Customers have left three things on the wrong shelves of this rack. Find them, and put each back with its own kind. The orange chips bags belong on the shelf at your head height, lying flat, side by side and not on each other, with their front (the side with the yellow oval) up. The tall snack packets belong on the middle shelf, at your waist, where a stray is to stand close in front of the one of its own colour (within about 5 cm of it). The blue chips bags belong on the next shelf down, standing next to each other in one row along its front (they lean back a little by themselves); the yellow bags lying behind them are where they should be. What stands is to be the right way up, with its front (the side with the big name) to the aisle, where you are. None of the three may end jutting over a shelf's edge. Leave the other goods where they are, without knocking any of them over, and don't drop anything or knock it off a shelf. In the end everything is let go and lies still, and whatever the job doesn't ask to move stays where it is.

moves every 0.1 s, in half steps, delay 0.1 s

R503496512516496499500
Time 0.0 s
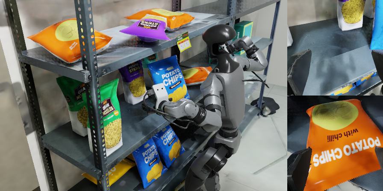C527 R594632621420558514521505598080e654626590 L504633497458525587590496544080e563641468

R508492526531494499500
R514490532542492498500
R517490532547490498500
R520490530547488495500
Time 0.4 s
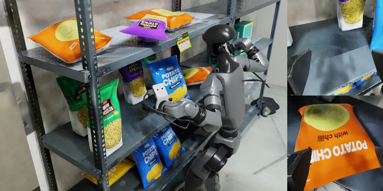C527 R596631625419555522519489598080e655627587 L504633497458525587590496544080e563641468

R521490527546486493500
R526492524546486493500
R530494523546488493500
R528498520546488493500
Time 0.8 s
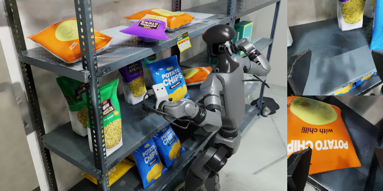C527 R600630630419549530512463592080e656631583 L504633497458525587590496544080e563641468

R527500515545488492500
R527508511545486492500
R526512509547486490500
R522520507547486490500e493528478
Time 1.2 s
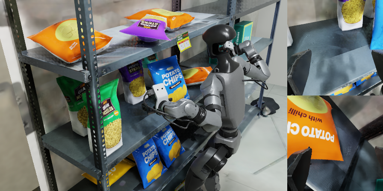C527 R606630634417541539505437577080e655639579 L504633497458525587590496544080e563641468

R519524504544486490500e493524478
R513526498544484490500
R509528496545484492500
R506534487545482492500
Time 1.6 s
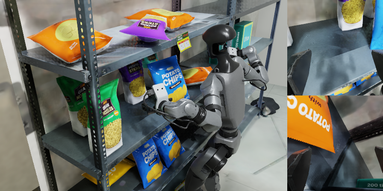C527 R610635635416534543498419558080e652645576 L504633497458525587590496544080e563641468

R505536482545482492500e484528484
R499534474545482492500e487520480
R495532467546482493500
R492526462544482494500
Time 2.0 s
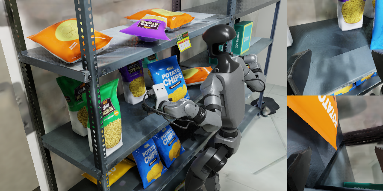C527 R611641632414527544491408538080e648650574 L504633497458525587590496544080e563641468

R490520461540482495500
R491516465530486494500
R492512470524488496500e498502487
R490508475519490497500e502498489
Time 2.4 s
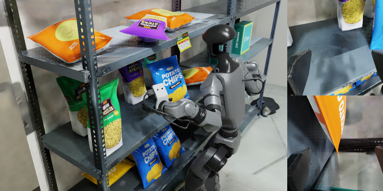C527 R611646627412520542487402518080e645654571 L504633497458525587590496544080e563641468

R492506477515490497500
R493502478514492500500
R494502480513492498500
R492502481513492498500
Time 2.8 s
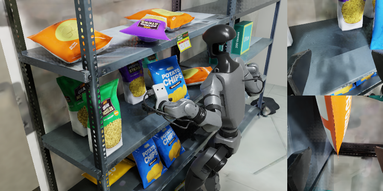C527 R610647624410518541485402509080e645655570 L504633497458525587590496544080e563641468

R493500483513492498500
R494500487510494501500
R496498491506496501500
R496496493
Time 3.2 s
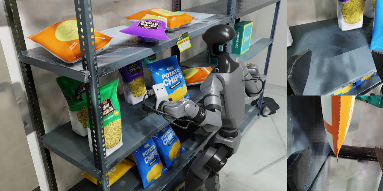C527 R609648622409516539484401503080e644655570 L504633497458525587590496544080e563641468

R496494493
R497494495
R497494495
R497494495
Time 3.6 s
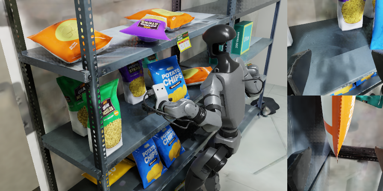C527 R609648622409515539484401503080e644656569 L504633497458525587590496544080e563641468

R498494497
hold
hold
hold
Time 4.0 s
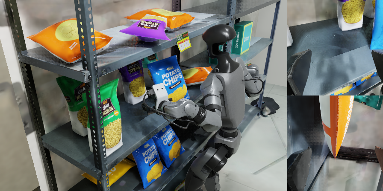C527 R609648621409515538485401502080e644656570 L504633497458525587590496544080e563641468

R471508500497486499500
R442516500496472501500
R448516501496476501500
R446520502493474500500
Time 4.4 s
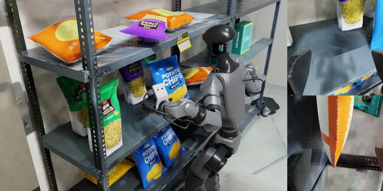C527 R603648621406514529485401501080e643656573 L504633497458525587590496544080e563641468

R440518504492468498500
R436516505493466500500
R443518502492470498500
R455516501493476500500
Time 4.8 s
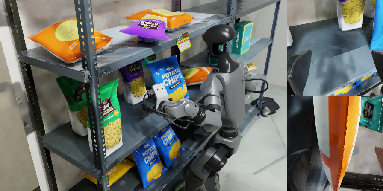C527 R593651622402515511485401502080e640656581 L504633497458525587590496544080e563641468

R462512501496480501500
R477506501498488501460
R488502501500496500460
R496498501501498502460
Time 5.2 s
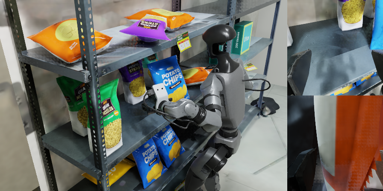C527 R588653622401516500484401504059e638656586 L504633497458525587590496544080e563641468

R496498501501500502460
R496498501501500502460
R496498501501500502460
R498498501501500502460
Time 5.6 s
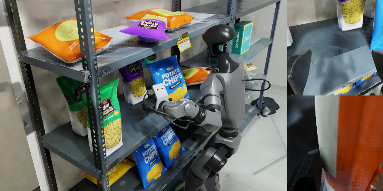C527 R587653622401516500484401504051e639656586 L504633497458525587590496544080e563641468

R503482498
R509468496
R512452497
R513444498
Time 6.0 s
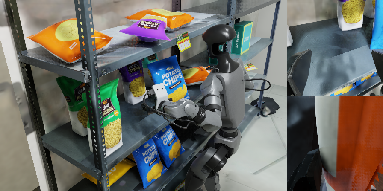C527 R588651622402518500482402504051e640655586 L504633497458525587590496544080e563641468

R509458499502500506490
R503474501502500506490
R501486502
R501488502
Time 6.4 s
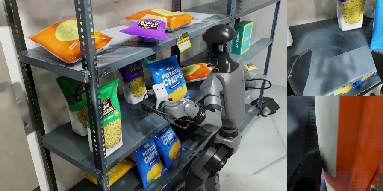C527 R589647621402518500482402504051e642652586 L504633497458525587590496544080e563641468

R501488502
R501488502
R500490500
R500494500
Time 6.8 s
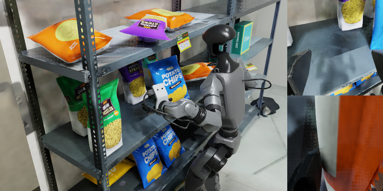C527 R589646621401517500483401503051e642652586 L504633497458525587590496544080e563641468

hold
hold
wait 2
R518480483484504498490
R534460465467506498490
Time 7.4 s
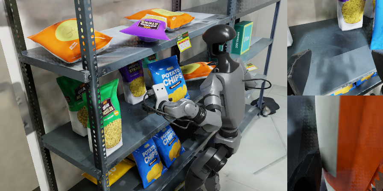C527 R590645621401516500484401504051e644651585 L504633497458525587590496544080e563641468

R540442456460510498490
R538432460460512501490
R540432470463518498490
R544432480464522497490
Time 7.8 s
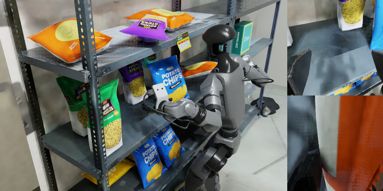C527 R598637614402521503480406530051e654640574 L504633497458525587590496544080e563641468

R551434483469526494490
R557436484472530490490
R562440480476532485490
R562442478479532483490
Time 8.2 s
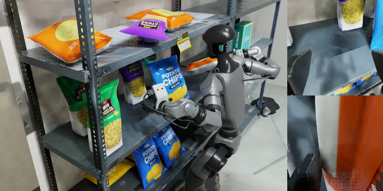C527 R607627610406530513481417552051e659624563 L504633497458525587590496544080e563641468

R564448476482532481490
R565452478486534478490
R568462483488534475490
R573468487491536472490
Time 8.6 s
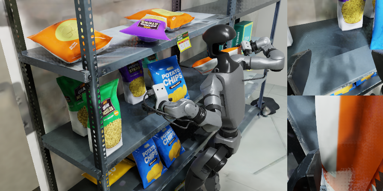C527 R619618605415546526481428566051e656609550 L504633497458525587590496544080e563641468

R581484491493536468490
R590494495495538467490
R595498506500538468490
R601498514505540468490e483470492
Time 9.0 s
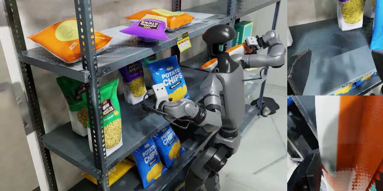C527 R630617604428559537482433572051e652603546 L504633497458525587590496544080e563641468

R574498510505530475490e485468496
R576492509510528476490
R582486510518528476490
R573486509515526480490
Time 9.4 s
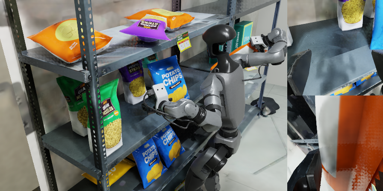C527 R643616607445565552486431571051e651600545 L504633497458525587590496544080e563641468

R572478503521526481490
R578468498525528481490e493492493
R564472495520524484490e491486494
R563466489524522486490
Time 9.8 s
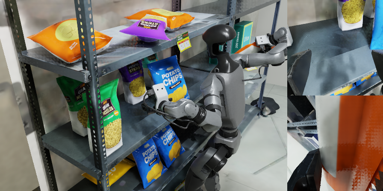C527 R652613608455562564487424564051e651601545 L504633497458525587590496544080e563641468

R563452489533522488490
R565434485543524488490
R556424479544522490490
R544418475547518495490
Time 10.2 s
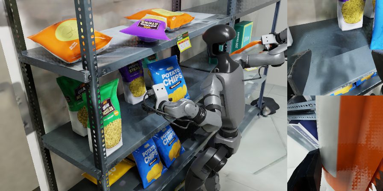C527 R661606608465550579490414550051e651602545 L504633497458525587590496544080e563641468

R535416474548514497490
R527414468548510499490e494498492
R519410463548508499490e493496490
R509410456546506500490
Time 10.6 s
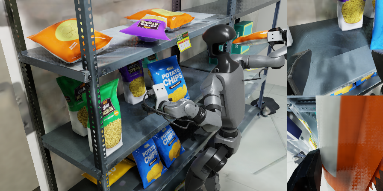C527 R666591604468522592493403521051e652604544 L504633497458525587590496544080e563641468

R501410451546502500490
R486408447546496500490
R478408445545492499490
R462408446540486499490
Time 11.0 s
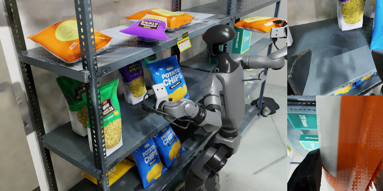C527 R663576597463496593495400493051e651605543 L504633497458525587590496544080e563641468

R450410447538480499490
R435412450532474498490
R424414452528472495490
R410418459522468493490
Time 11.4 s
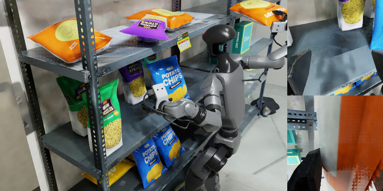C527 R653560589448476582499404471051e651603543 L504633497458525587590496544080e563641468

R403422466519466492490e496482505
R406438479511470491490e499484510
R415452492503476491490
R423462501499482491490
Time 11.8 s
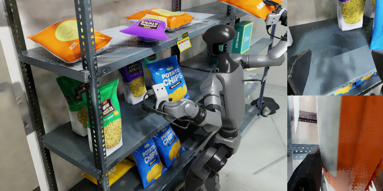C527 R638550584431471566503407462051e650601544 L504633497458525587590496544080e563641468

R450474505498490494490
R450478512497492495490
R444478521494492494490
R429476526490488492490e495472521
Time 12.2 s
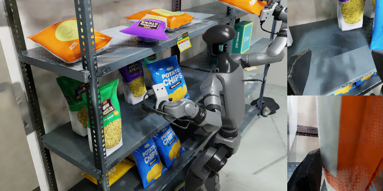C527 R626545585422474558504407464051e649597545 L504633497458525587590496544080e563641468

R453484520494494494490e501484519
R453488524492498496490
R451488531489502495490
R436488541484498494490
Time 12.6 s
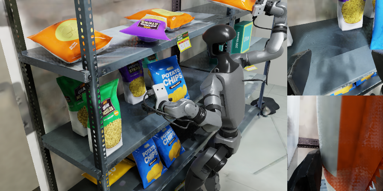C527 R613542589416481550504405470051e648592548 L504633497458525587590496544080e563641468

R458490531491502497490
R460492530492502498490
R452494532490504499490
R439498541486504497490
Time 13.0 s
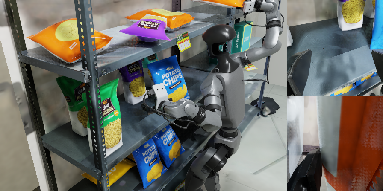C527 R604542594414486549502403477051e645588550 L504633497458525587590496544080e563641468

R462496530490506499490
R463496527491506501490
R456498535488506501490
R441504542484506498490
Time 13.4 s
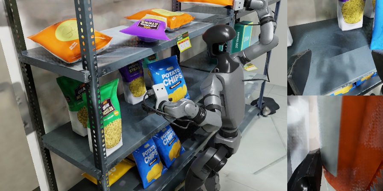C527 R593543599413493548501401486051e641583551 L504633497458525587590496544080e563641468

R466496528493506500490
R467498527494508502490
R461500531492508503490
R446508541488510501490
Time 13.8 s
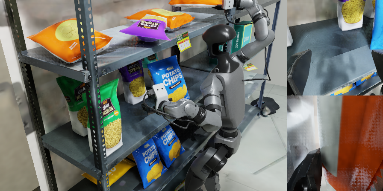C527 R583546605413499549499400496051e636578553 L504633497458525587590496544080e563641468

R467498527495508503490
R473500525498508504490
R472502526498508504490
R468506528497510502490
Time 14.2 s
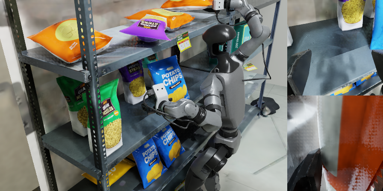C527 R572550611413504549498400505050e630574554 L504633497458525587590496544080e563641468

R477500523499510503490
R487494516501508502490
R495498511506506501490
R500502507507506500490
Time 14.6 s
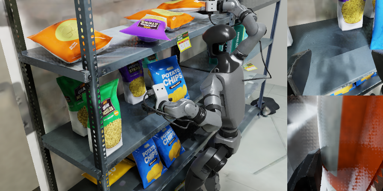C527 R567553615414505551500400510050e627572555 L504633497458525587590496544080e563641468

R503504508507506500490
R506504508508506497490
R507504507508506497490
R507504507507506496490
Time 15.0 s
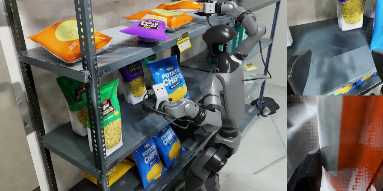C527 R566555615414503550502400510050e627572555 L504633497458525587590496544080e563641468

R507506507507506496490
R506504506507506493490
R508500504507506493490
R509494503508506494490
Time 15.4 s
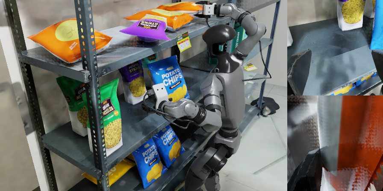C527 R565557616414504551501401510050e626572555 L504633497458525587590496544080e563641468

R512488504508506497490
R515488504508508497490
R512486504506506498490
R509486503506504501490
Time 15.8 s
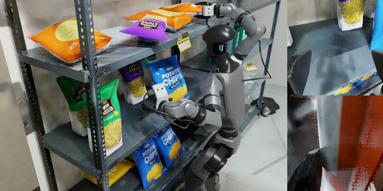C527 R565558616415506552498400509050e626572555 L504633497458525587590496544080e563641468

R507490503
R503496501
R502496499
hold
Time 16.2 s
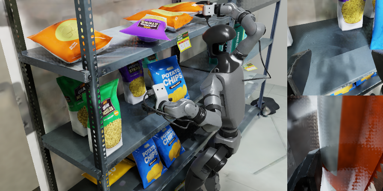C527 R566557617415505553498400507050e626572555 L504633497458525587590496544080e563641468

hold
hold
R500498500501500502530
R500498500500500500530
R500502500499500498524
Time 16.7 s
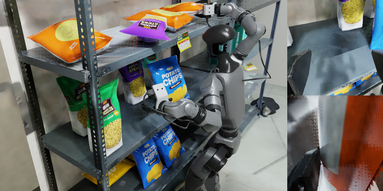C527 R566556617415503553500400506074e626572555 L504633497458525587590496544080e563641468

R498506501496500498506
R498506501
R498506501
R498504501
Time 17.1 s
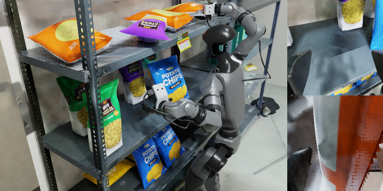C527 R566556617415504553500400506079e626572555 L504633497458525587590496544080e563641468

R517504489
R536502478
R554500469
R554504469
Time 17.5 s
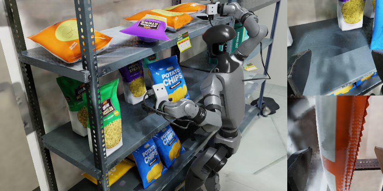C527 R570555614415503553501400507079e629574553 L504633497458525587590496544080e563641468

R547508473
R527510487
R520510491
R521508488
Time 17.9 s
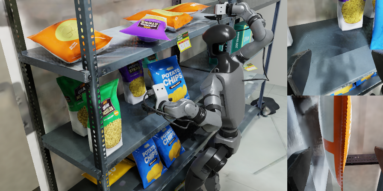C527 R579555609415502553501400507079e634578549 L504633497458525587590496544080e563641468

R522504486
R517506489
R513504491
R512502492
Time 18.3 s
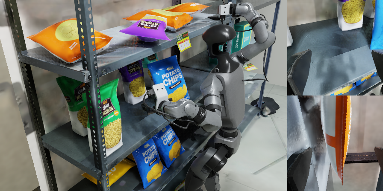C527 R582555607415503553501400507079e636580547 L504633497458525587590496544080e563641468

R510502493
R512502492
R511502491
R506502494
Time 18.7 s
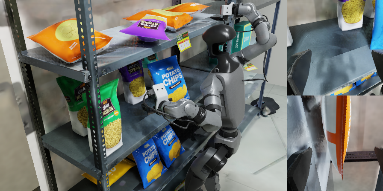C527 R585555605415503553501400507079e637582547 L504633497458525587590496544080e563641468

hold
hold
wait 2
R517498500517500500500
R536498503533500502500
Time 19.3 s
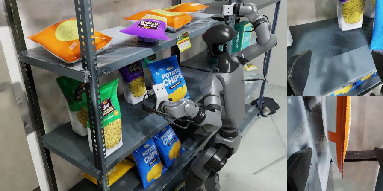C527 R586555604415501553501400504079e639584546 L504633497458525587590496544080e563641468

R551506504542502501500
R553518503540502499500
R554532498541500497500
R552544494541496497500
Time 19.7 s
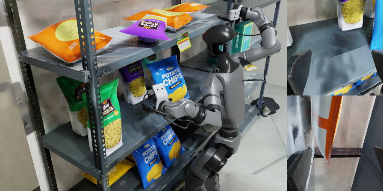C527 R596554604416485552505402480079e645590547 L504633497458525587590496544080e563641468

R538564499536492493500
R523580502532490490500
R509578503524490489500
R496582505519488489500
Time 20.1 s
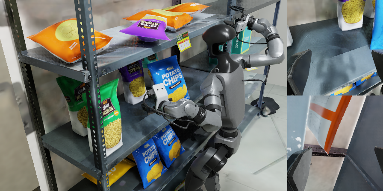C527 R605563603414473543507409458079e654603551 L504633497458525587590496544080e563641468

R487586509515484487500
R480592509515482487500
R471590510514480486500
R462588511512478485500
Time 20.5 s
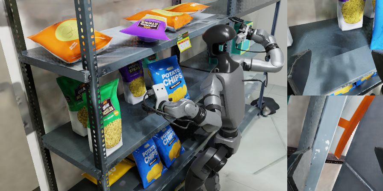C527 R605578604409471530510415448079e659618560 L504633497458525587590496544080e563641468

R455588511510476483500
R467560505506484487500e497542545
R461556502506482487500
R449560503504476485500
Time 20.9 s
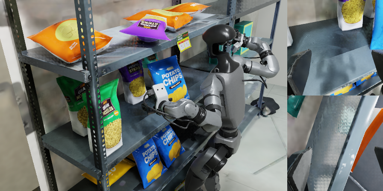C527 R600589607405473519513417446079e659628570 L504633497458525587590496544080e563641468

R442564503506472484500
R434558499504470485500
R428550497503470486500
R429544495503472486500
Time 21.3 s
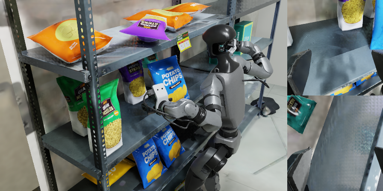C527 R591598607402479503517417447079e657632580 L504633497458525587590496544080e563641468

R427538491504472488500
R422534485504472488500
R421530483503472491500
R423530479503474491500
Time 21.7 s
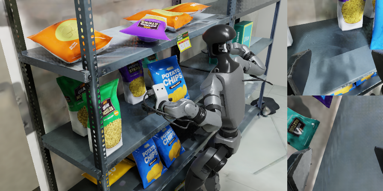C527 R578604607402485486520415451079e652633591 L504633497458525587590496544080e563641468

R423530475504472492500
R422530470504472492500
R448520477504482495500
R453524476507482496500
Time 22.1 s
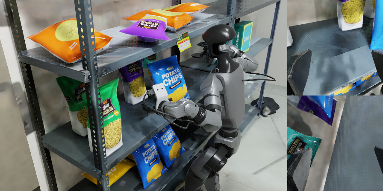C527 R565610603405489470524414455079e645630601 L504633497458525587590496544080e563641468

R445524472509478496500
R433528465512474497500
R438538469516472492500
R447542471522468490500
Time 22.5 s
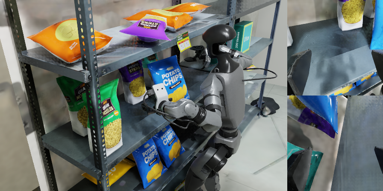C527 R554614599410493457528415456079e638626608 L504633497458525587590496544080e563641468

R465536480529468485500
R479532487529468483500
R492526491533470480500
R499520491533470480500
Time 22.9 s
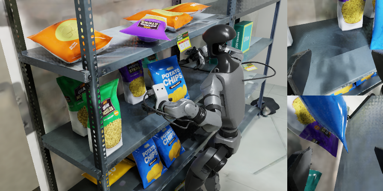C527 R548619596420507441531420449079e627620614 L504633497458525587590496544080e563641468

R504520488534472482500
R506518487535472484500
R503520483537472487500
R500522483538472489500
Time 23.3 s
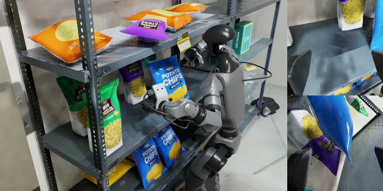C527 R547623594433526430533426441079e616619617 L504633497458525587590496544080e563641468

R499526484539472493500
R498526487538472496500e467474501
R498514494529482500500e487470499
R499512496527482504500
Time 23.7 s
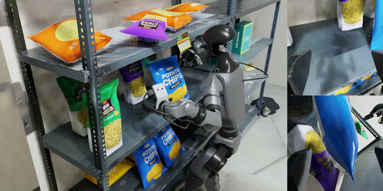C527 R546629591449545427539436434079e608617618 L504633497458525587590496544080e563641468

R499510496525480505500
R497508495526478507500
R497500495522484507500
R498498497520486508500e498472497
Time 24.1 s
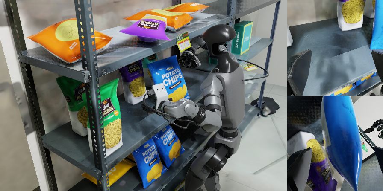C527 R547632590456551426544441432079e606614618 L504633497458525587590496544080e563641468

R498496497520484508500e499468496
R501500497522480507500
R501506497521480505500
R499500498517486508500
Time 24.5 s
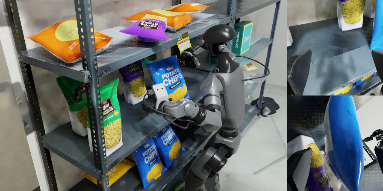C527 R547634590462557427550446432079e605611617 L504633497458525587590496544080e563641468

R496490498511490509500
R498482497508494509500
R496482498508494509500
R497482495508496509500
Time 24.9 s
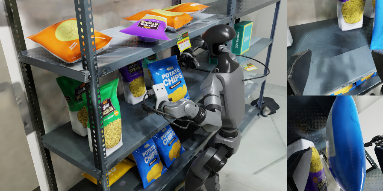C527 R547636590465560428552448432079e604611617 L504633497458525587590496544080e563641468

R497482495507496510500
R498484497506496508500
R497488499503498505500
R498494501
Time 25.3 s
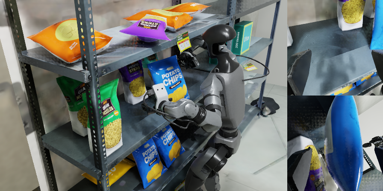C527 R547634590464561429555452431079e604610617 L504633497458525587590496544080e563641468

hold
hold
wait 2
R479498480
R460494462
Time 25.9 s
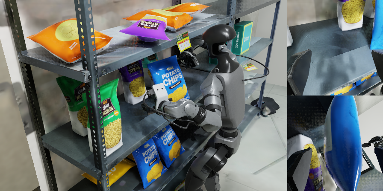C527 R546634590464561430555453431079e603610617 L504633497458525587590496544080e563641468

R464492461497498499500
R467496469
R468498473e472484490
R469498472e473482489
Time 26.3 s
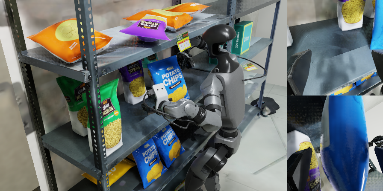C527 R540633584464561430556454431079e597610616 L504633497458525587590496544080e563641468

R476502478
R481508482
R482502483
R488500489
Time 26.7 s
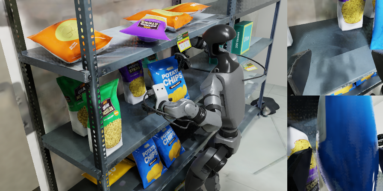C527 R535633580464561430556454431079e593608615 L504633497458525587590496544080e563641468

R494500492499500498460
R499500496499498498460
R499500496499498498460
R499500496499498498460
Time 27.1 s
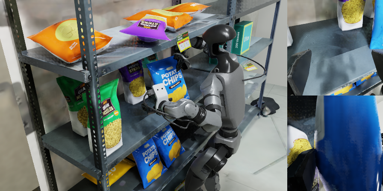C527 R534633579464561430555453431066e591608614 L504633497458525587590496544080e563641468

R499500496499500498460
R501500497499500498460
R506490501
R512478504
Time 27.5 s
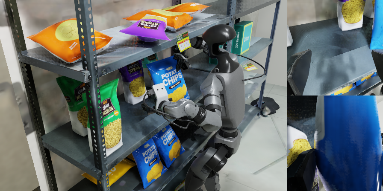C527 R534633579464561429555453431065e591608614 L504633497458525587590496544080e563641468

R509480503
R503488505
R501496502
hold
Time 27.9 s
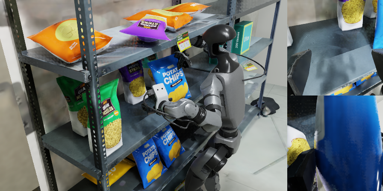C527 R535631579465561429555452432065e592607614 L504633497458525587590496544080e563641468

hold
hold
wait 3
R503492505489500512490
R509484511477502523490
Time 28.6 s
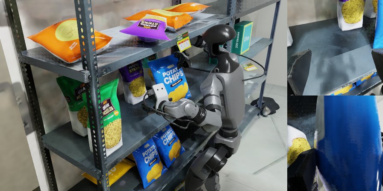C527 R536631580464561429555452432065e593607614 L504633497458525587590496544080e563641468

R516482513468504531490
R519476507466502535490
R519476504468502538490
R521476503468502538490
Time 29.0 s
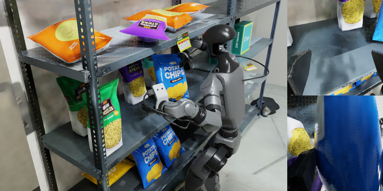C527 R538630584452541422559450437065e603614617 L504633497458525587590496544080e563641468

R527478504468504538490
R529478504469506540490
R532480505471510539490
R535482505472512541490
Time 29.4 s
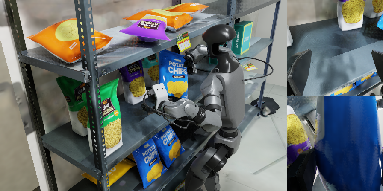C527 R543629586442516420566451443065e615620617 L504633497458525587590496544080e563641468

R541484507474516539490
R545486506475518541490
R551488507476522540490
R554490509478524539490
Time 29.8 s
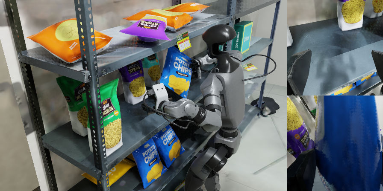C527 R552630589431487429568455442065e629622613 L504633497458525587590496544080e563641468

R558492514482530534490
R559492516484534530490
R561494519488538525490
R561494519491538523490
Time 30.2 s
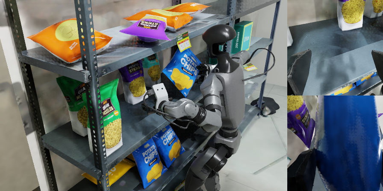C527 R562631592422471444563458434065e637622609 L504633497458525587590496544080e563641468

R562496521495540518490
R565496521496542515490e543494464
R567496520496544512490e544492461
R567494520498544508490
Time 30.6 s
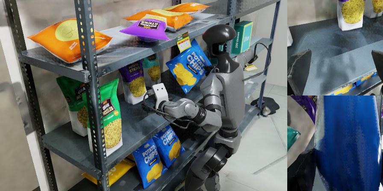C527 R575632598412462472543460419065e644619603 L504633497458525587590496544080e563641468

R567492513501540504490
R569492516497544502490
R569490516497546499490
R569490514498544497490
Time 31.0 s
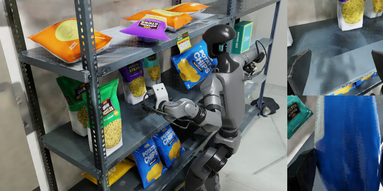C527 R585631601408461492525461411065e650616597 L504633497458525587590496544080e563641468

R569490509496544493490
R569488506494544492490e537466419
R569488502492544488490e532460408
R564488495493540486490
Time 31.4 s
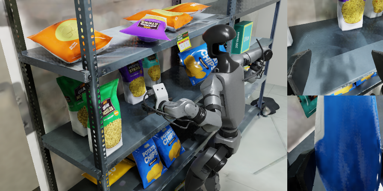C527 R600629604409465523492460409065e655610585 L504633497458525587590496544080e563641468

R558492490492536484490
R563496489491538482490
R566502487487540477490e491448412
R564506481483540475490e483446410
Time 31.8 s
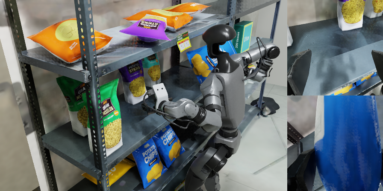C527 R611627604414475545467460414065e657602571 L504633497458525587590496544080e563641468

R558514471481534475490
R555522463479532473490
R559528455477532470490
R561532452474534469490e462462436
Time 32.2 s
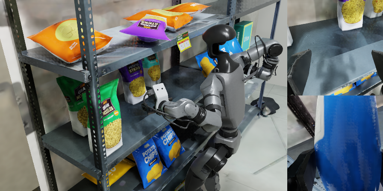C527 R619629600421489560448460424065e654596560 L504633497458525587590496544080e563641468

R562536449474534469490e462470436
R561540444472532468490
R541530458476522478490
R543534459477520480490
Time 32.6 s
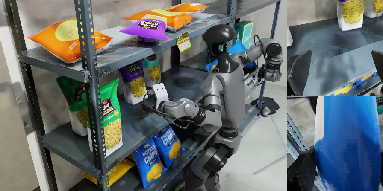C527 R629635593432507573430463439065e650593550 L504633497458525587590496544080e563641468

R550542457476522478490
R552542455476522478490e482498469
R550550459474518479490e489506473
R549560462472514480490
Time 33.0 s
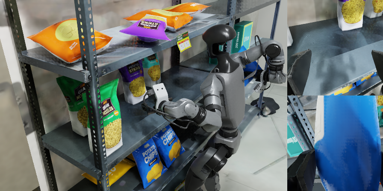C527 R636641588441520578421466449065e649594547 L504633497458525587590496544080e563641468

R554568462471512478490
R539544464477512484490
R533548470477508487490
R530562477475504488490
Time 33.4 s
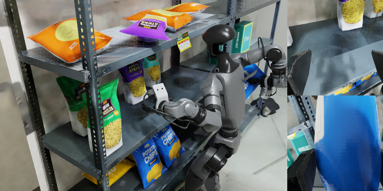C527 R643652586446533578416467456065e651600546 L504633497458525587590496544080e563641468

R536578478473502485490
R529552475477502487490
R524554479478500488490
R519564485478498488490
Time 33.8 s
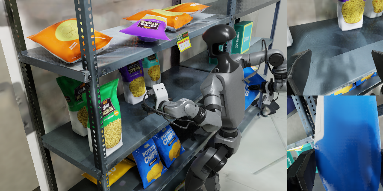C527 R646662586446540574416467456065e654606549 L504633497458525587590496544080e563641468

R518580488475494488490
R520554479478498488490
R515552483478496488490
R508560490478492488490
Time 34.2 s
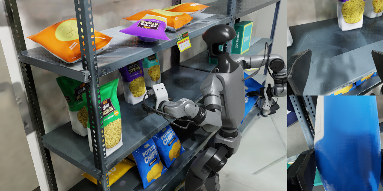C527 R646674589444546568417467454065e657614553 L504633497458525587590496544080e563641468

R502576496476488490490
R509552484481494489490
R506550484481494489490
R496558491481490489490
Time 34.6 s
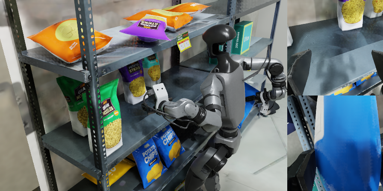C527 R644684593440551562420466450065e659621558 L504633497458525587590496544080e563641468

R489572498479484490490
R502550484481490489490
R500546483482490488490
R489552491482486488490
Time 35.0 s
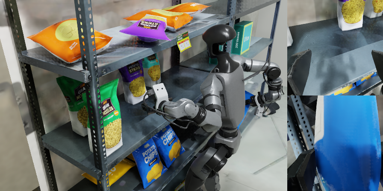C527 R639693598436555554424465445064e659628564 L504633497458525587590496544080e563641468

R477564498482480488490e493530551
R496546486483486490490e495516539
R494542484483488490490
R487544492485486488490
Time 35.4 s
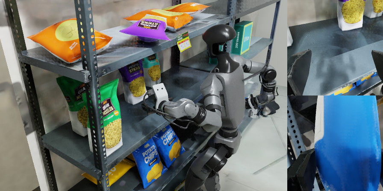C527 R632702603431557545430465438064e657634573 L504633497458525587590496544080e563641468

R472550502485480488490
R492538484487486487490
R489534483487484487490
R474536491488480489490e483510540
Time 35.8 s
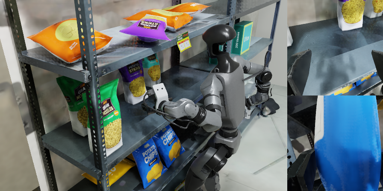C527 R624708608429559537436465432064e654638580 L504633497458525587590496544080e563641468

R458540499489476491490e476516550
R486532486489486488490
R491532480488486486490
R473530485489480488490
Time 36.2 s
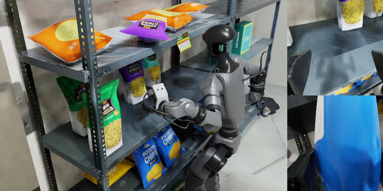C527 R614711612425560529443465425064e650641586 L504633497458525587590496544080e563641468

R453532491492474491490
R481528482491482489490
R482528473491482489490e479504526
R468526471491478489490e473504532
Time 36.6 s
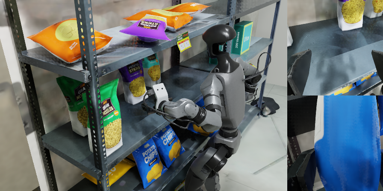C527 R604714615423560519453465419064e646644592 L504633497458525587590496544080e563641468

R452528472492476491490
R480524470492484491490
R480526463492482488490
R463526460492478491490
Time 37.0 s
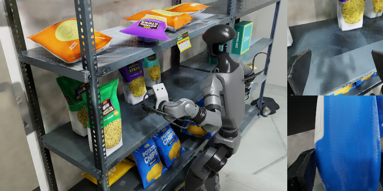C527 R593716615422561510462466414064e639646598 L504633497458525587590496544080e563641468

R445526457493474493490
R472524461493482493490e468506521
R479526458493482490490e468504521
R482524462495484489490
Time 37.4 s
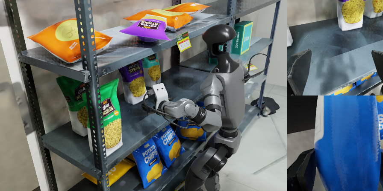C527 R581717612420560500473465410064e634648601 L504633497458525587590496544080e563641468

R480524463495484489490
R484524458493484490490
R488522460494486492490
R499526469496492493490
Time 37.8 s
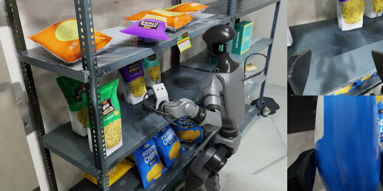C527 R573719609422562494480465408064e629649603 L504633497458525587590496544080e563641468

R507530478496494493490e477512501
R512530482496496493490e477512501
R514528486496498493490
R519530482494500492490
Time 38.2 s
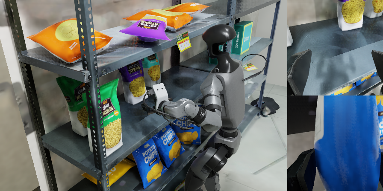C527 R571722608422562492482465408064e624651604 L504633497458525587590496544080e563641468

R515528483496498493490
R512526485497498495490
R514522486497498495490
R515516487498498494490
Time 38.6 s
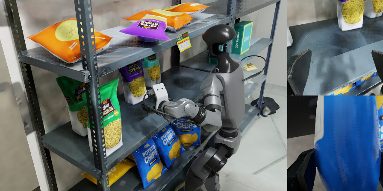C527 R570724608422562491482464408064e622653602 L504633497458525587590496544080e563641468

R515510487497498495490
R516510484497498495490
R518510483497498495490
R516510484497498495490
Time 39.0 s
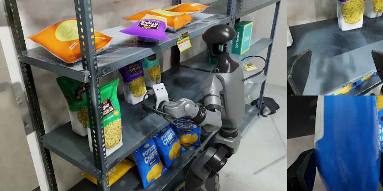C527 R570724608422563492481465408064e622653602 L504633497458525587590496544080e563641468

R515510487497498495490
R513508491
R509504496
R505502497
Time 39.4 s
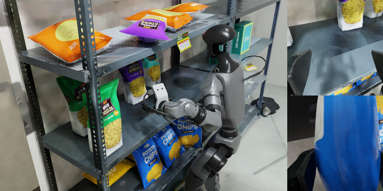C527 R571725606424564490481464409064e622653602 L504633497458525587590496544080e563641468

hold
hold
hold
hold
R501502502500500500516
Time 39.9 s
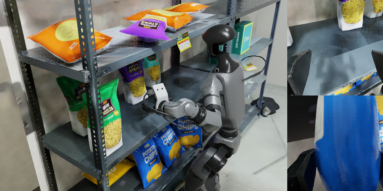C527 R572725606424564490481464409064e623653602 L504633497458525587590496544080e563641468

R501500502500500500516
R500500500500500500513
hold
hold
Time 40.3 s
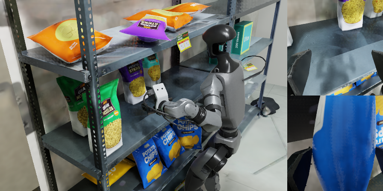C527 R572726606424564490482464409079e623653602 L504633497458525587590496544080e563641468

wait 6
R514506503508510494500
R529512504515520490500
R534510508520524487500
R530506516520526487500
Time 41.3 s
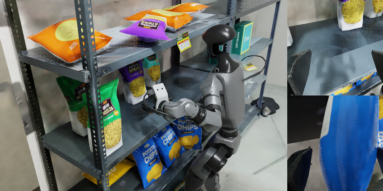C527 R576727607427568502470471409079e625653602 L504633497458525587590496544080e563641468

R526500528517524489500
R523498535514522493500e502492506
R520496544514520496500e497494507
R520496547514520496500
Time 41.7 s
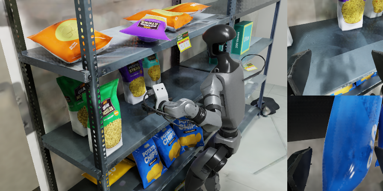C527 R580727613432571519457482412079e627652602 L504633497458525587590496544080e563641468

R515496550514522496500
R511496553516522494500
R506496537511514498500
R498494533511514498500
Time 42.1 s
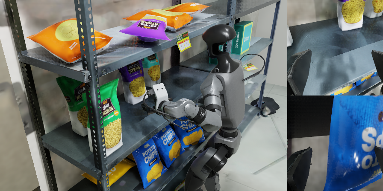C527 R582727619436571530447488416079e626651602 L504633497458525587590496544080e563641468

R495494532509514496500
R493496533509514496500
R496498519503508498500
R496498519504508499500
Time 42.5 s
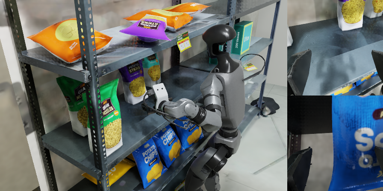C527 R582726624441571538441494420079e625651603 L504633497458525587590496544080e563641468

R494496516504508499500
R493496522506510498500
R491496518505508497500
R491498518505508497500
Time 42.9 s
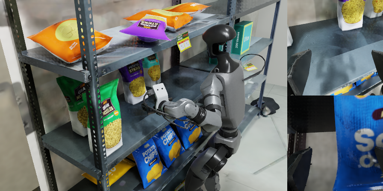C527 R581726627444571543437497422079e624651603 L504633497458525587590496544080e563641468

R490498514503506498500
R494498509
R494498506
R495498503
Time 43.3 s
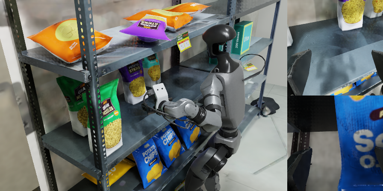C527 R581726629446571546435500424079e623651604 L504633497458525587590496544080e563641468

R495498503
R495498503
R494498502
R494498502
R497498502
hold
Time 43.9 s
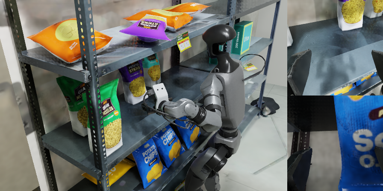C527 R580726629446571546435500424079e624651604 L504633497458525587590496544080e563641468

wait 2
R526494485
R550486471
R564482462
R544486468
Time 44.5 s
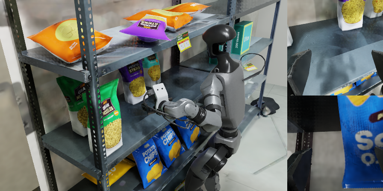C527 R586724627447571547433500425079e627650603 L504633497458525587590496544080e563641468

R537490473
R538494477
R542496479
R534496482
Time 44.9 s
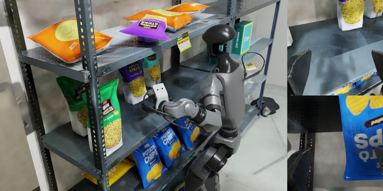C527 R593723623447570547433499425079e631648602 L504633497458525587590496544080e563641468

R529496483
R526498485
R524498486e501498502
R523500487e499498503
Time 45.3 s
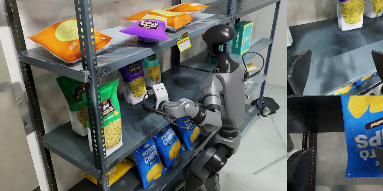C527 R596722622446569548434499425079e633647602 L504633497458525587590496544080e563641468

R528502488
R529502490
R525502490
R522502493
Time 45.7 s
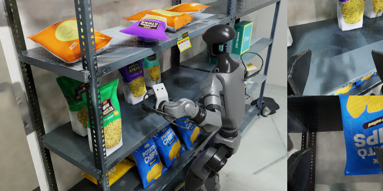C527 R598721621445569547434499425079e633647602 L504633497458525587590496544080e563641468

R517502493
R516502494
R514504493
R514504493
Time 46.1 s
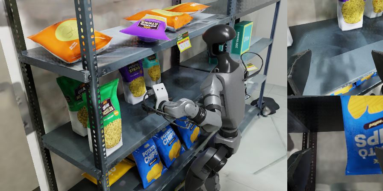C527 R598721621445569547434499425079e634647602 L504633497458525587590496544080e563641468

R511502495
R508500497
R503500498
hold
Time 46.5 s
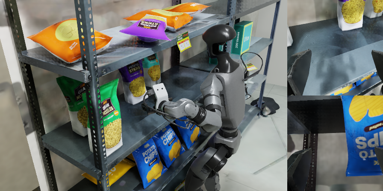C527 R600721620446570547434500425079e634647602 L504633497458525587590496544080e564641468

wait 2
L517496493488496511500
L535492488477492520500
L549482484468488528500
L552474487466488532500e572488495
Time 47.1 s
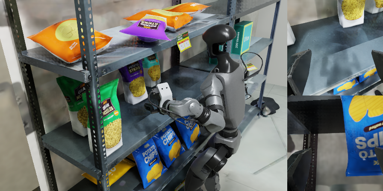C527 R600721620446570547434500425079e634647602 L510632495453530583588508547080e569641468

L553464489465486533500e574478496
L554454495467490534500
L554444498467490534500
L554444498468488531500
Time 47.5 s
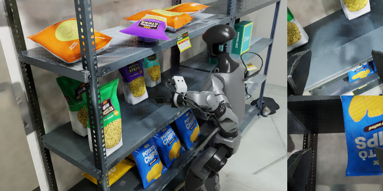C527 R600721620446570547434500425079e634647602 L518627493441536573581531550080e580639468

L554438498467488530500e558468507
L552436499468488528500e559462509
L547426502468488531500
L544422504469488533500
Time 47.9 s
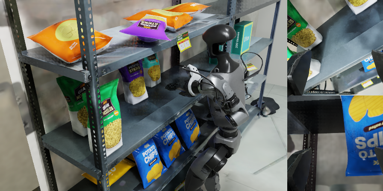C527 R600721620446570547434500425079e634647602 L527617493430539560570555546080e589634469

L539418505471486532500
L537414504471486532500e551444521
L529410504472486531500e555434528
L526404507471486532500
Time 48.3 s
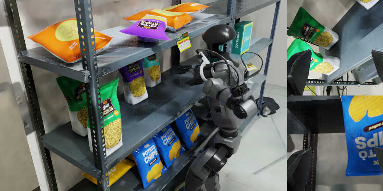C527 R600721620446570547434500425079e634647602 L535601494418536545553577536080e597624472

L516398513472488533500
L511396512472488533500
L501392516470490534500
L496390515470488534500
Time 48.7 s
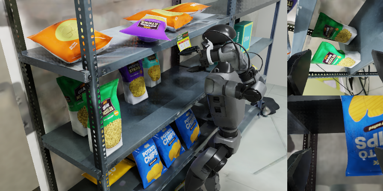C527 R600721620446570547434500425079e634647602 L536587497411530533539589524080e605612480

L485388517471488536500
L476386518471488536500
L463384520471488536500
L456382520470486537500
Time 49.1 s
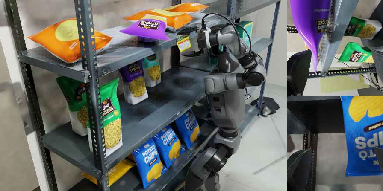C527 R600721620446570547434500425079e634647602 L531568502404518522520598505080e605598488

L474418508480490528500
L495454496492492517500
L507476488499494510500
L505482489502496506500
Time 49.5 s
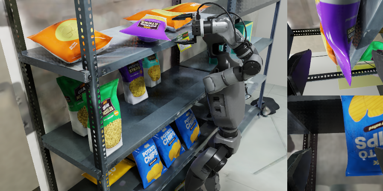C527 R600721620446570547434500425079e634647602 L527560504402511519511599496080e603591492

L505484489502496506500
L505486489501496504500
L502490492
L501494494
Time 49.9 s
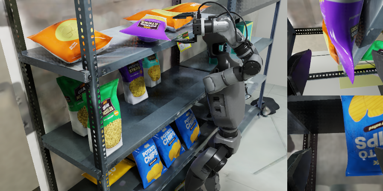C527 R600721620446570547434500425079e634647602 L527558503402509518508600497080e603591492

L499500496
hold
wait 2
L479498512500498486500
L458494528500498471500
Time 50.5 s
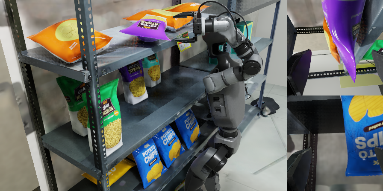C527 R600721620446570547434500425079e634647602 L527558503402510517509599496080e602590492

L444496531503500476500
L440500521506502487500
L441508513505502497500e472472526
L443506509e475474531
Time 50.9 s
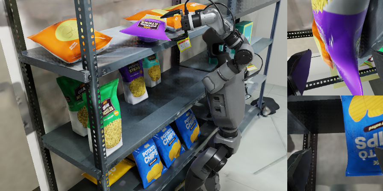C527 R600721620446570547434500425079e634647602 L516559508404525515524597495080e594581497

L454506507
L458506506505504504500
L466504503
L472502505e485488520
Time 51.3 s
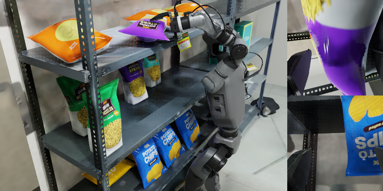C527 R600721620446570547434500425079e634647602 L507561510404525516524597495080e590577501

L485498503504500502460e492492520
L496496501506500501460
L503492501505502504460
L503490501505502504460
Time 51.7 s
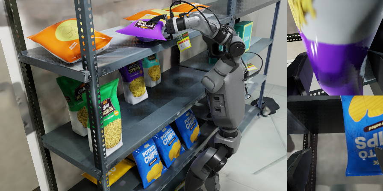C527 R600721620446570547434500425079e634647602 L504562510405526515525597495069e588576503

L503490501505502504460
L503490501505502504460
L502476496503502508490
L502464492503500512490
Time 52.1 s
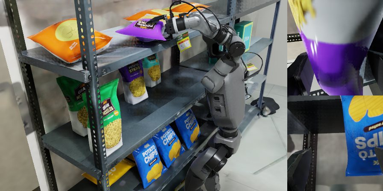C527 R600721620446570547434500425079e634647602 L504562510405526516525597495068e588576503

L504446481506500523490
L507436471506498534490
L506450477505498528490
L504470485501498516490
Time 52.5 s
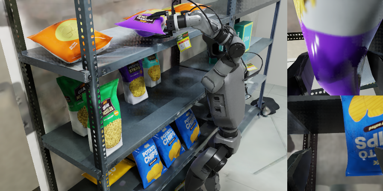C527 R600721620446570547434500425079e634647602 L504556508403516517515599498066e587576501

L502484496500500507490
L503486498500500507490e503498508
L505488497502498506490e504498509
L503488498502498506490
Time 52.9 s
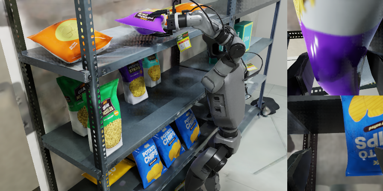C527 R600721620446570547434500425079e634647602 L504554507402513517513599497065e587576501

L503490501
L502494499
L503496501
L501496502
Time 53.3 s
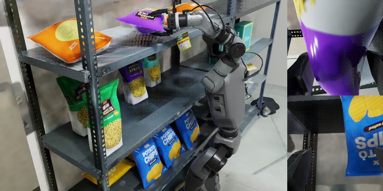C527 R600721620446570547434500425079e634647602 L504554506402511516511599498065e588576502

hold
hold
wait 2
L517494474502502503490
L534488451503502508490
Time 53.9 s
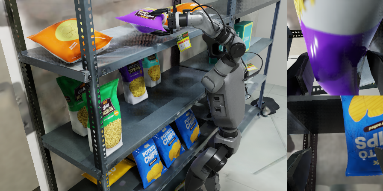C527 R600721620446570547434500425079e634647602 L505553506402510517510599498065e588576501

L545486434502502511490
L527496451
L527502458499500503490
L535504452498502504490
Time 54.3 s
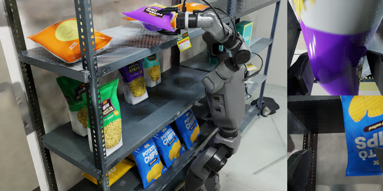C527 R600721620446570547434500425079e634647602 L511550496402502518503600502065e592580495

L545502438500502507490
L528504459
L526512463495500503490
L533516459495502503490
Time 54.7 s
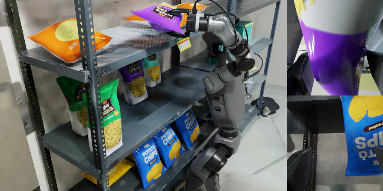C527 R600721620446570547434500425079e634647602 L519549486402496518497600504065e594585489

L541518446496502508490
L524514467495502503490
L522524471492502503490
L527532468491504504490
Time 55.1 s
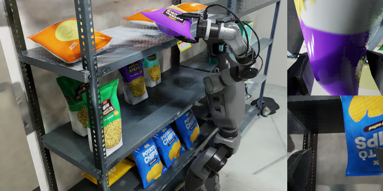C527 R600721620446570547434500425079e634647602 L526551477402489518490599504065e597591484

L536538457490502507490
L520528477491502501490
L510538483486502500490
L509552482484502501490
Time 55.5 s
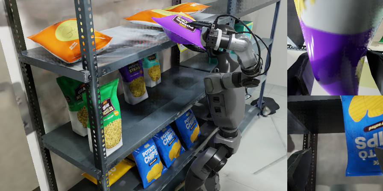C527 R600721620446570547434500425079e634647602 L533556468403484518484599502065e599598480

L515564473481502503490
L505544489486502500490
L493548500482504498490
L482560505478504496490
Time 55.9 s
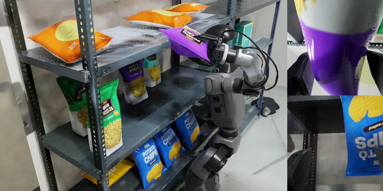C527 R600721620446570547434500425079e634647602 L537565461404480518479598496065e600607476

L479576502473504496490
L479554512478504496490
L473554521477506494490
L468558524475506495490
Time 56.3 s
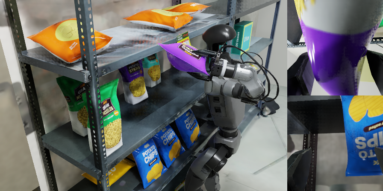C527 R600721620446570547434500425079e634647602 L536577457404481519478597487065e599615473

L462574523471506493490
L469550526476506492490
L466546532473508492490
L464548539472508495490e477542487
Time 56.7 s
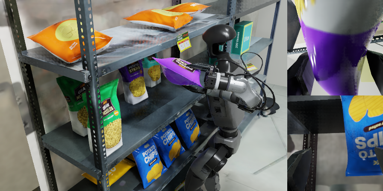C527 R600721620446570547434500425079e634647602 L531589457403485521481596478065e597623472

L459564542468508492490e469554487
L470538537472506495490
L472536541471506493490
L469540550469510497490
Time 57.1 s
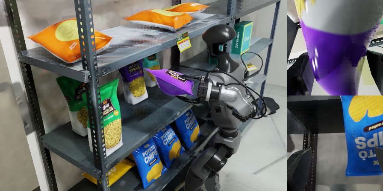C527 R600721620446570547434500425079e634647602 L526599460403490524483594470065e594631471

L464552561464514497490
L473532549472510497490
L480526557470512498490
L482526570469516501490
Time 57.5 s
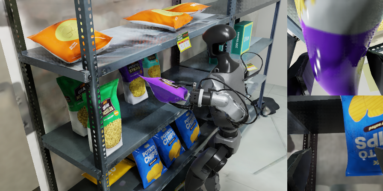C527 R600721620446570547434500425079e634647602 L521608466405495530483590460065e590638471

L481536583467520501490
L487524564474514501490
L491512566475516502490
L489504577473520506490
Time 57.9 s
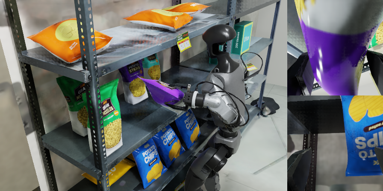C527 R600721620446570547434500425079e634647602 L519614476408498538478585452065e586644472

L488504590471524507490
L488500593471526507490
L488498593474526508490
L488494590475526510490
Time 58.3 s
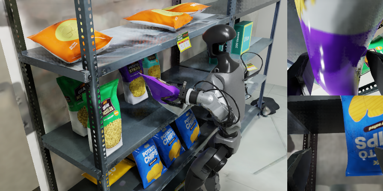C527 R600721620446570547434500425079e634647602 L516615491415501553467577446065e582646472

L491494590477526508490
L491492590478526510490
L491492588480524509490
L493492587481526511490
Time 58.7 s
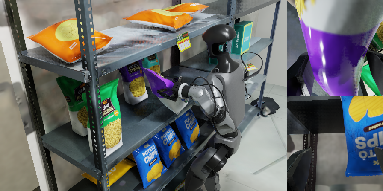C527 R600721620446570547434500425079e634647602 L515615504424503565455571445065e576646470

L494492588482526509490
L498492583485526510490
L498494583486526512490
L499496585487528513490
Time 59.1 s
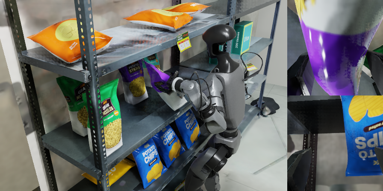C527 R600721620446570547434500425079e634647602 L514614518436505577443564449065e567644469

L499496578489524512490
L499498578489524512490
L500496582490528514490
L500496572491526516490
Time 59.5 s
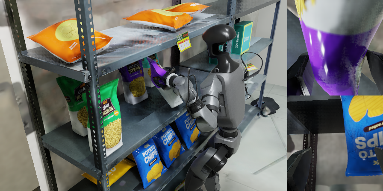C527 R600721620446570547434500425079e634647602 L514614532451506587431559457065e558642470

L497498572494526516490
L495496575496528519490
L499492559498522518490
L494496552501522519490e457488522
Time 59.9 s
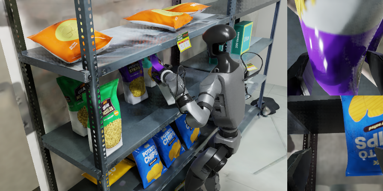C527 R600721620446570547434500425079e634647602 L514615547471505595420553472064e547638474

L491490554503526522490e455486526
L494488545502520521490
L488496537501520523490
L489490534506524527490
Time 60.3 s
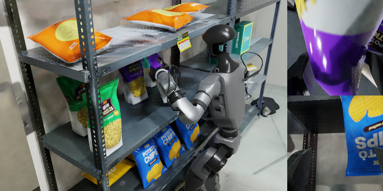C527 R600721620446570547434500425079e634647602 L513615554484502599414549485064e541637477

L491482526506518527490
L489486519506520527490
L492484517508524530490
L490478514507518529490
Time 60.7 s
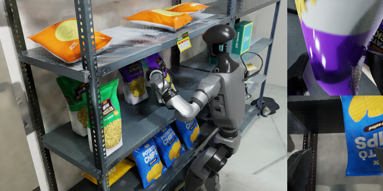C527 R600721620446570547434500425079e634647602 L510615558502496600408540504064e536635481

L490486507506518530490
L495486503506520530490
L494482502510520532490
L493486500508518530490
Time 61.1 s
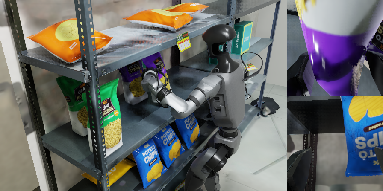C527 R600721620446570547434500425079e634647602 L508616559514494599406532515064e533634484

L496486498507520532490
L497484495508520533490
L501482497506514527490
L502482499505504521490e496480501
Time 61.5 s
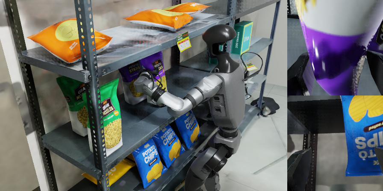C527 R600721620446570547434500425079e634647602 L506617559527492596407522528064e530633488

L507476500504500517490e500480493
L510468501506500516490
L511464502507500514490
L510466501507500514490
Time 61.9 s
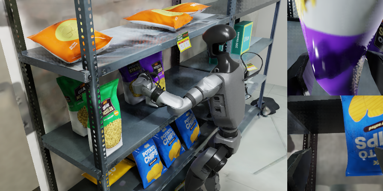C527 R600721620446570547434500425079e634647602 L506619559529494596407520529064e529632488

L507470500506500513490
L504478499506500508490
L503490501
L500496500
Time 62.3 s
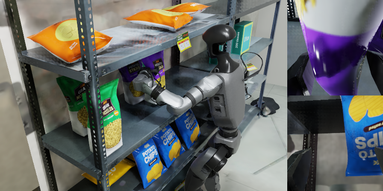C527 R600721620446570547434500425079e634647602 L507615559529493595406514530064e529631488

hold
hold
hold
L493512504
L488520508
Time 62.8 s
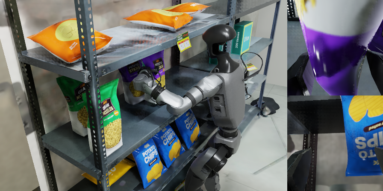C527 R600721620446570547434500425079e634647602 L507615559529492595406514530064e529631488

L487526509
L490520507e498490501
L496518505e501486494
L501516502
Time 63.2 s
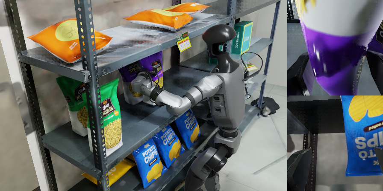C527 R600721620446570547434500425079e634647602 L505618560528493596405513529064e529632489

L502518503
L501518502
L501516502
L501518502
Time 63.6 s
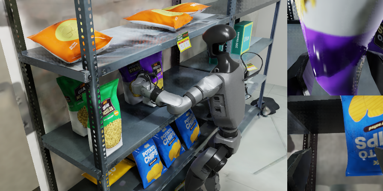C527 R600721620446570547434500425079e634647602 L505620560529492596405514529064e529631489

L501514502e502492496
L501510502e502490496
L501504502
L501504502
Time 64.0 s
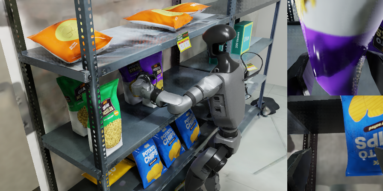C527 R600721620446570547434500425079e634647602 L505621560529493596405513529064e529630488

hold
hold
hold
hold
L501502502499500498516
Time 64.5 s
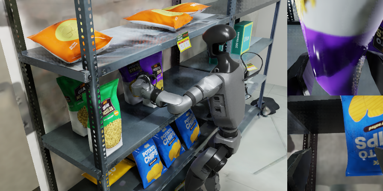C527 R600721620446570547434500425079e634647602 L505621560529492595405513530064e529630488

L501502502499500498516
L501502502497500499513
L500506500
L500508500
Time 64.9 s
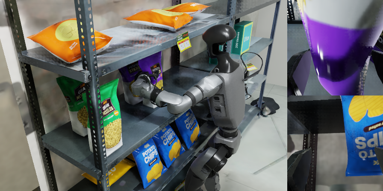C527 R600721620446570547434500425079e634647602 L505621560529492595406513530079e529630488

L500508500
L497506499
L492506477
L484506455
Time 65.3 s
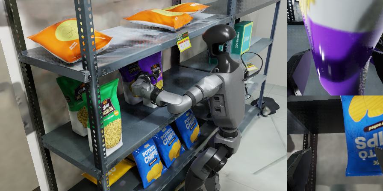C527 R600721620446570547434500425079e634647602 L505622560529493595406514530079e529630488

L479504437503494501500
L479494437506490501500
L482490445507490503500
L488484460507494503500
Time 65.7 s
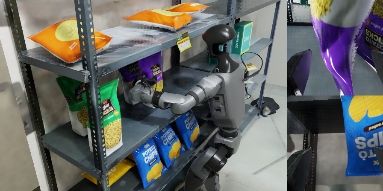C527 R600721620446570547434500425079e634647602 L501624549524495597404516525079e532628483

L489488466507492503500
L489490469504490502500
L491490472504488502500
L493486478505490504500
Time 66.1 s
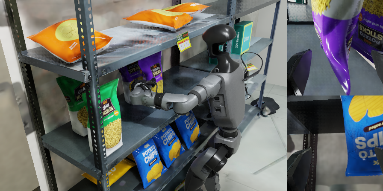C527 R600721620446570547434500425079e634647602 L500625544519495598403516520079e534626481

L494488484505492504500
L494486487505494504500
L493490486504494502500
L493490486504492502500
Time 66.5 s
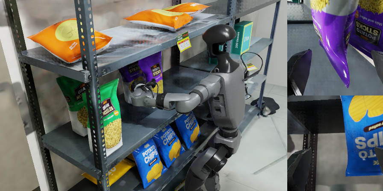C527 R600721620446570547434500425079e634647602 L499624540515494599402515516079e536624479

L493492486504492502500
L494490492504496502500
L498488497
L499492498
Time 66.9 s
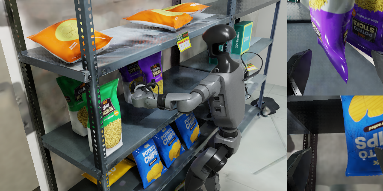C527 R600721620446570547434500425079e634647602 L498624539513493599402514514079e537623478

hold
L497496499
L497494499
hold
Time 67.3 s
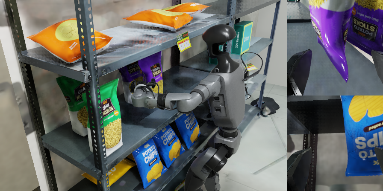C527 R600721620446570547434500425079e634647602 L498623539513493599402514514079e537623478

hold
hold
hold
hold
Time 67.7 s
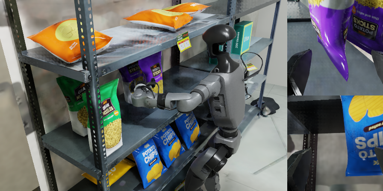C527 R600721620446570547434500425079e634647602 L498623539512493599402514513079e537623478

hold
hold
hold
hold
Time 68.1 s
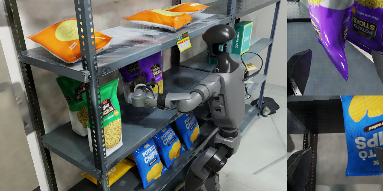C527 R600721620446570547434500425079e634647602 L498623539512493599402514513079e537623478

hold
hold
hold
hold
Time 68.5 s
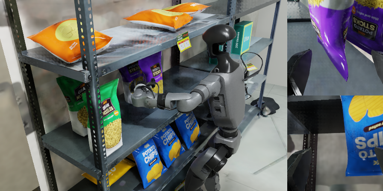C527 R600721620446570547434500425079e634647602 L498623539512493599402514513079e537623478

hold
hold
hold
hold
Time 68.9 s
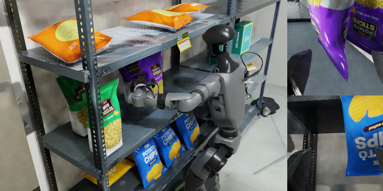C527 R600721620446570547434500425079e634647602 L498623539512493599402514513079e537623478

done
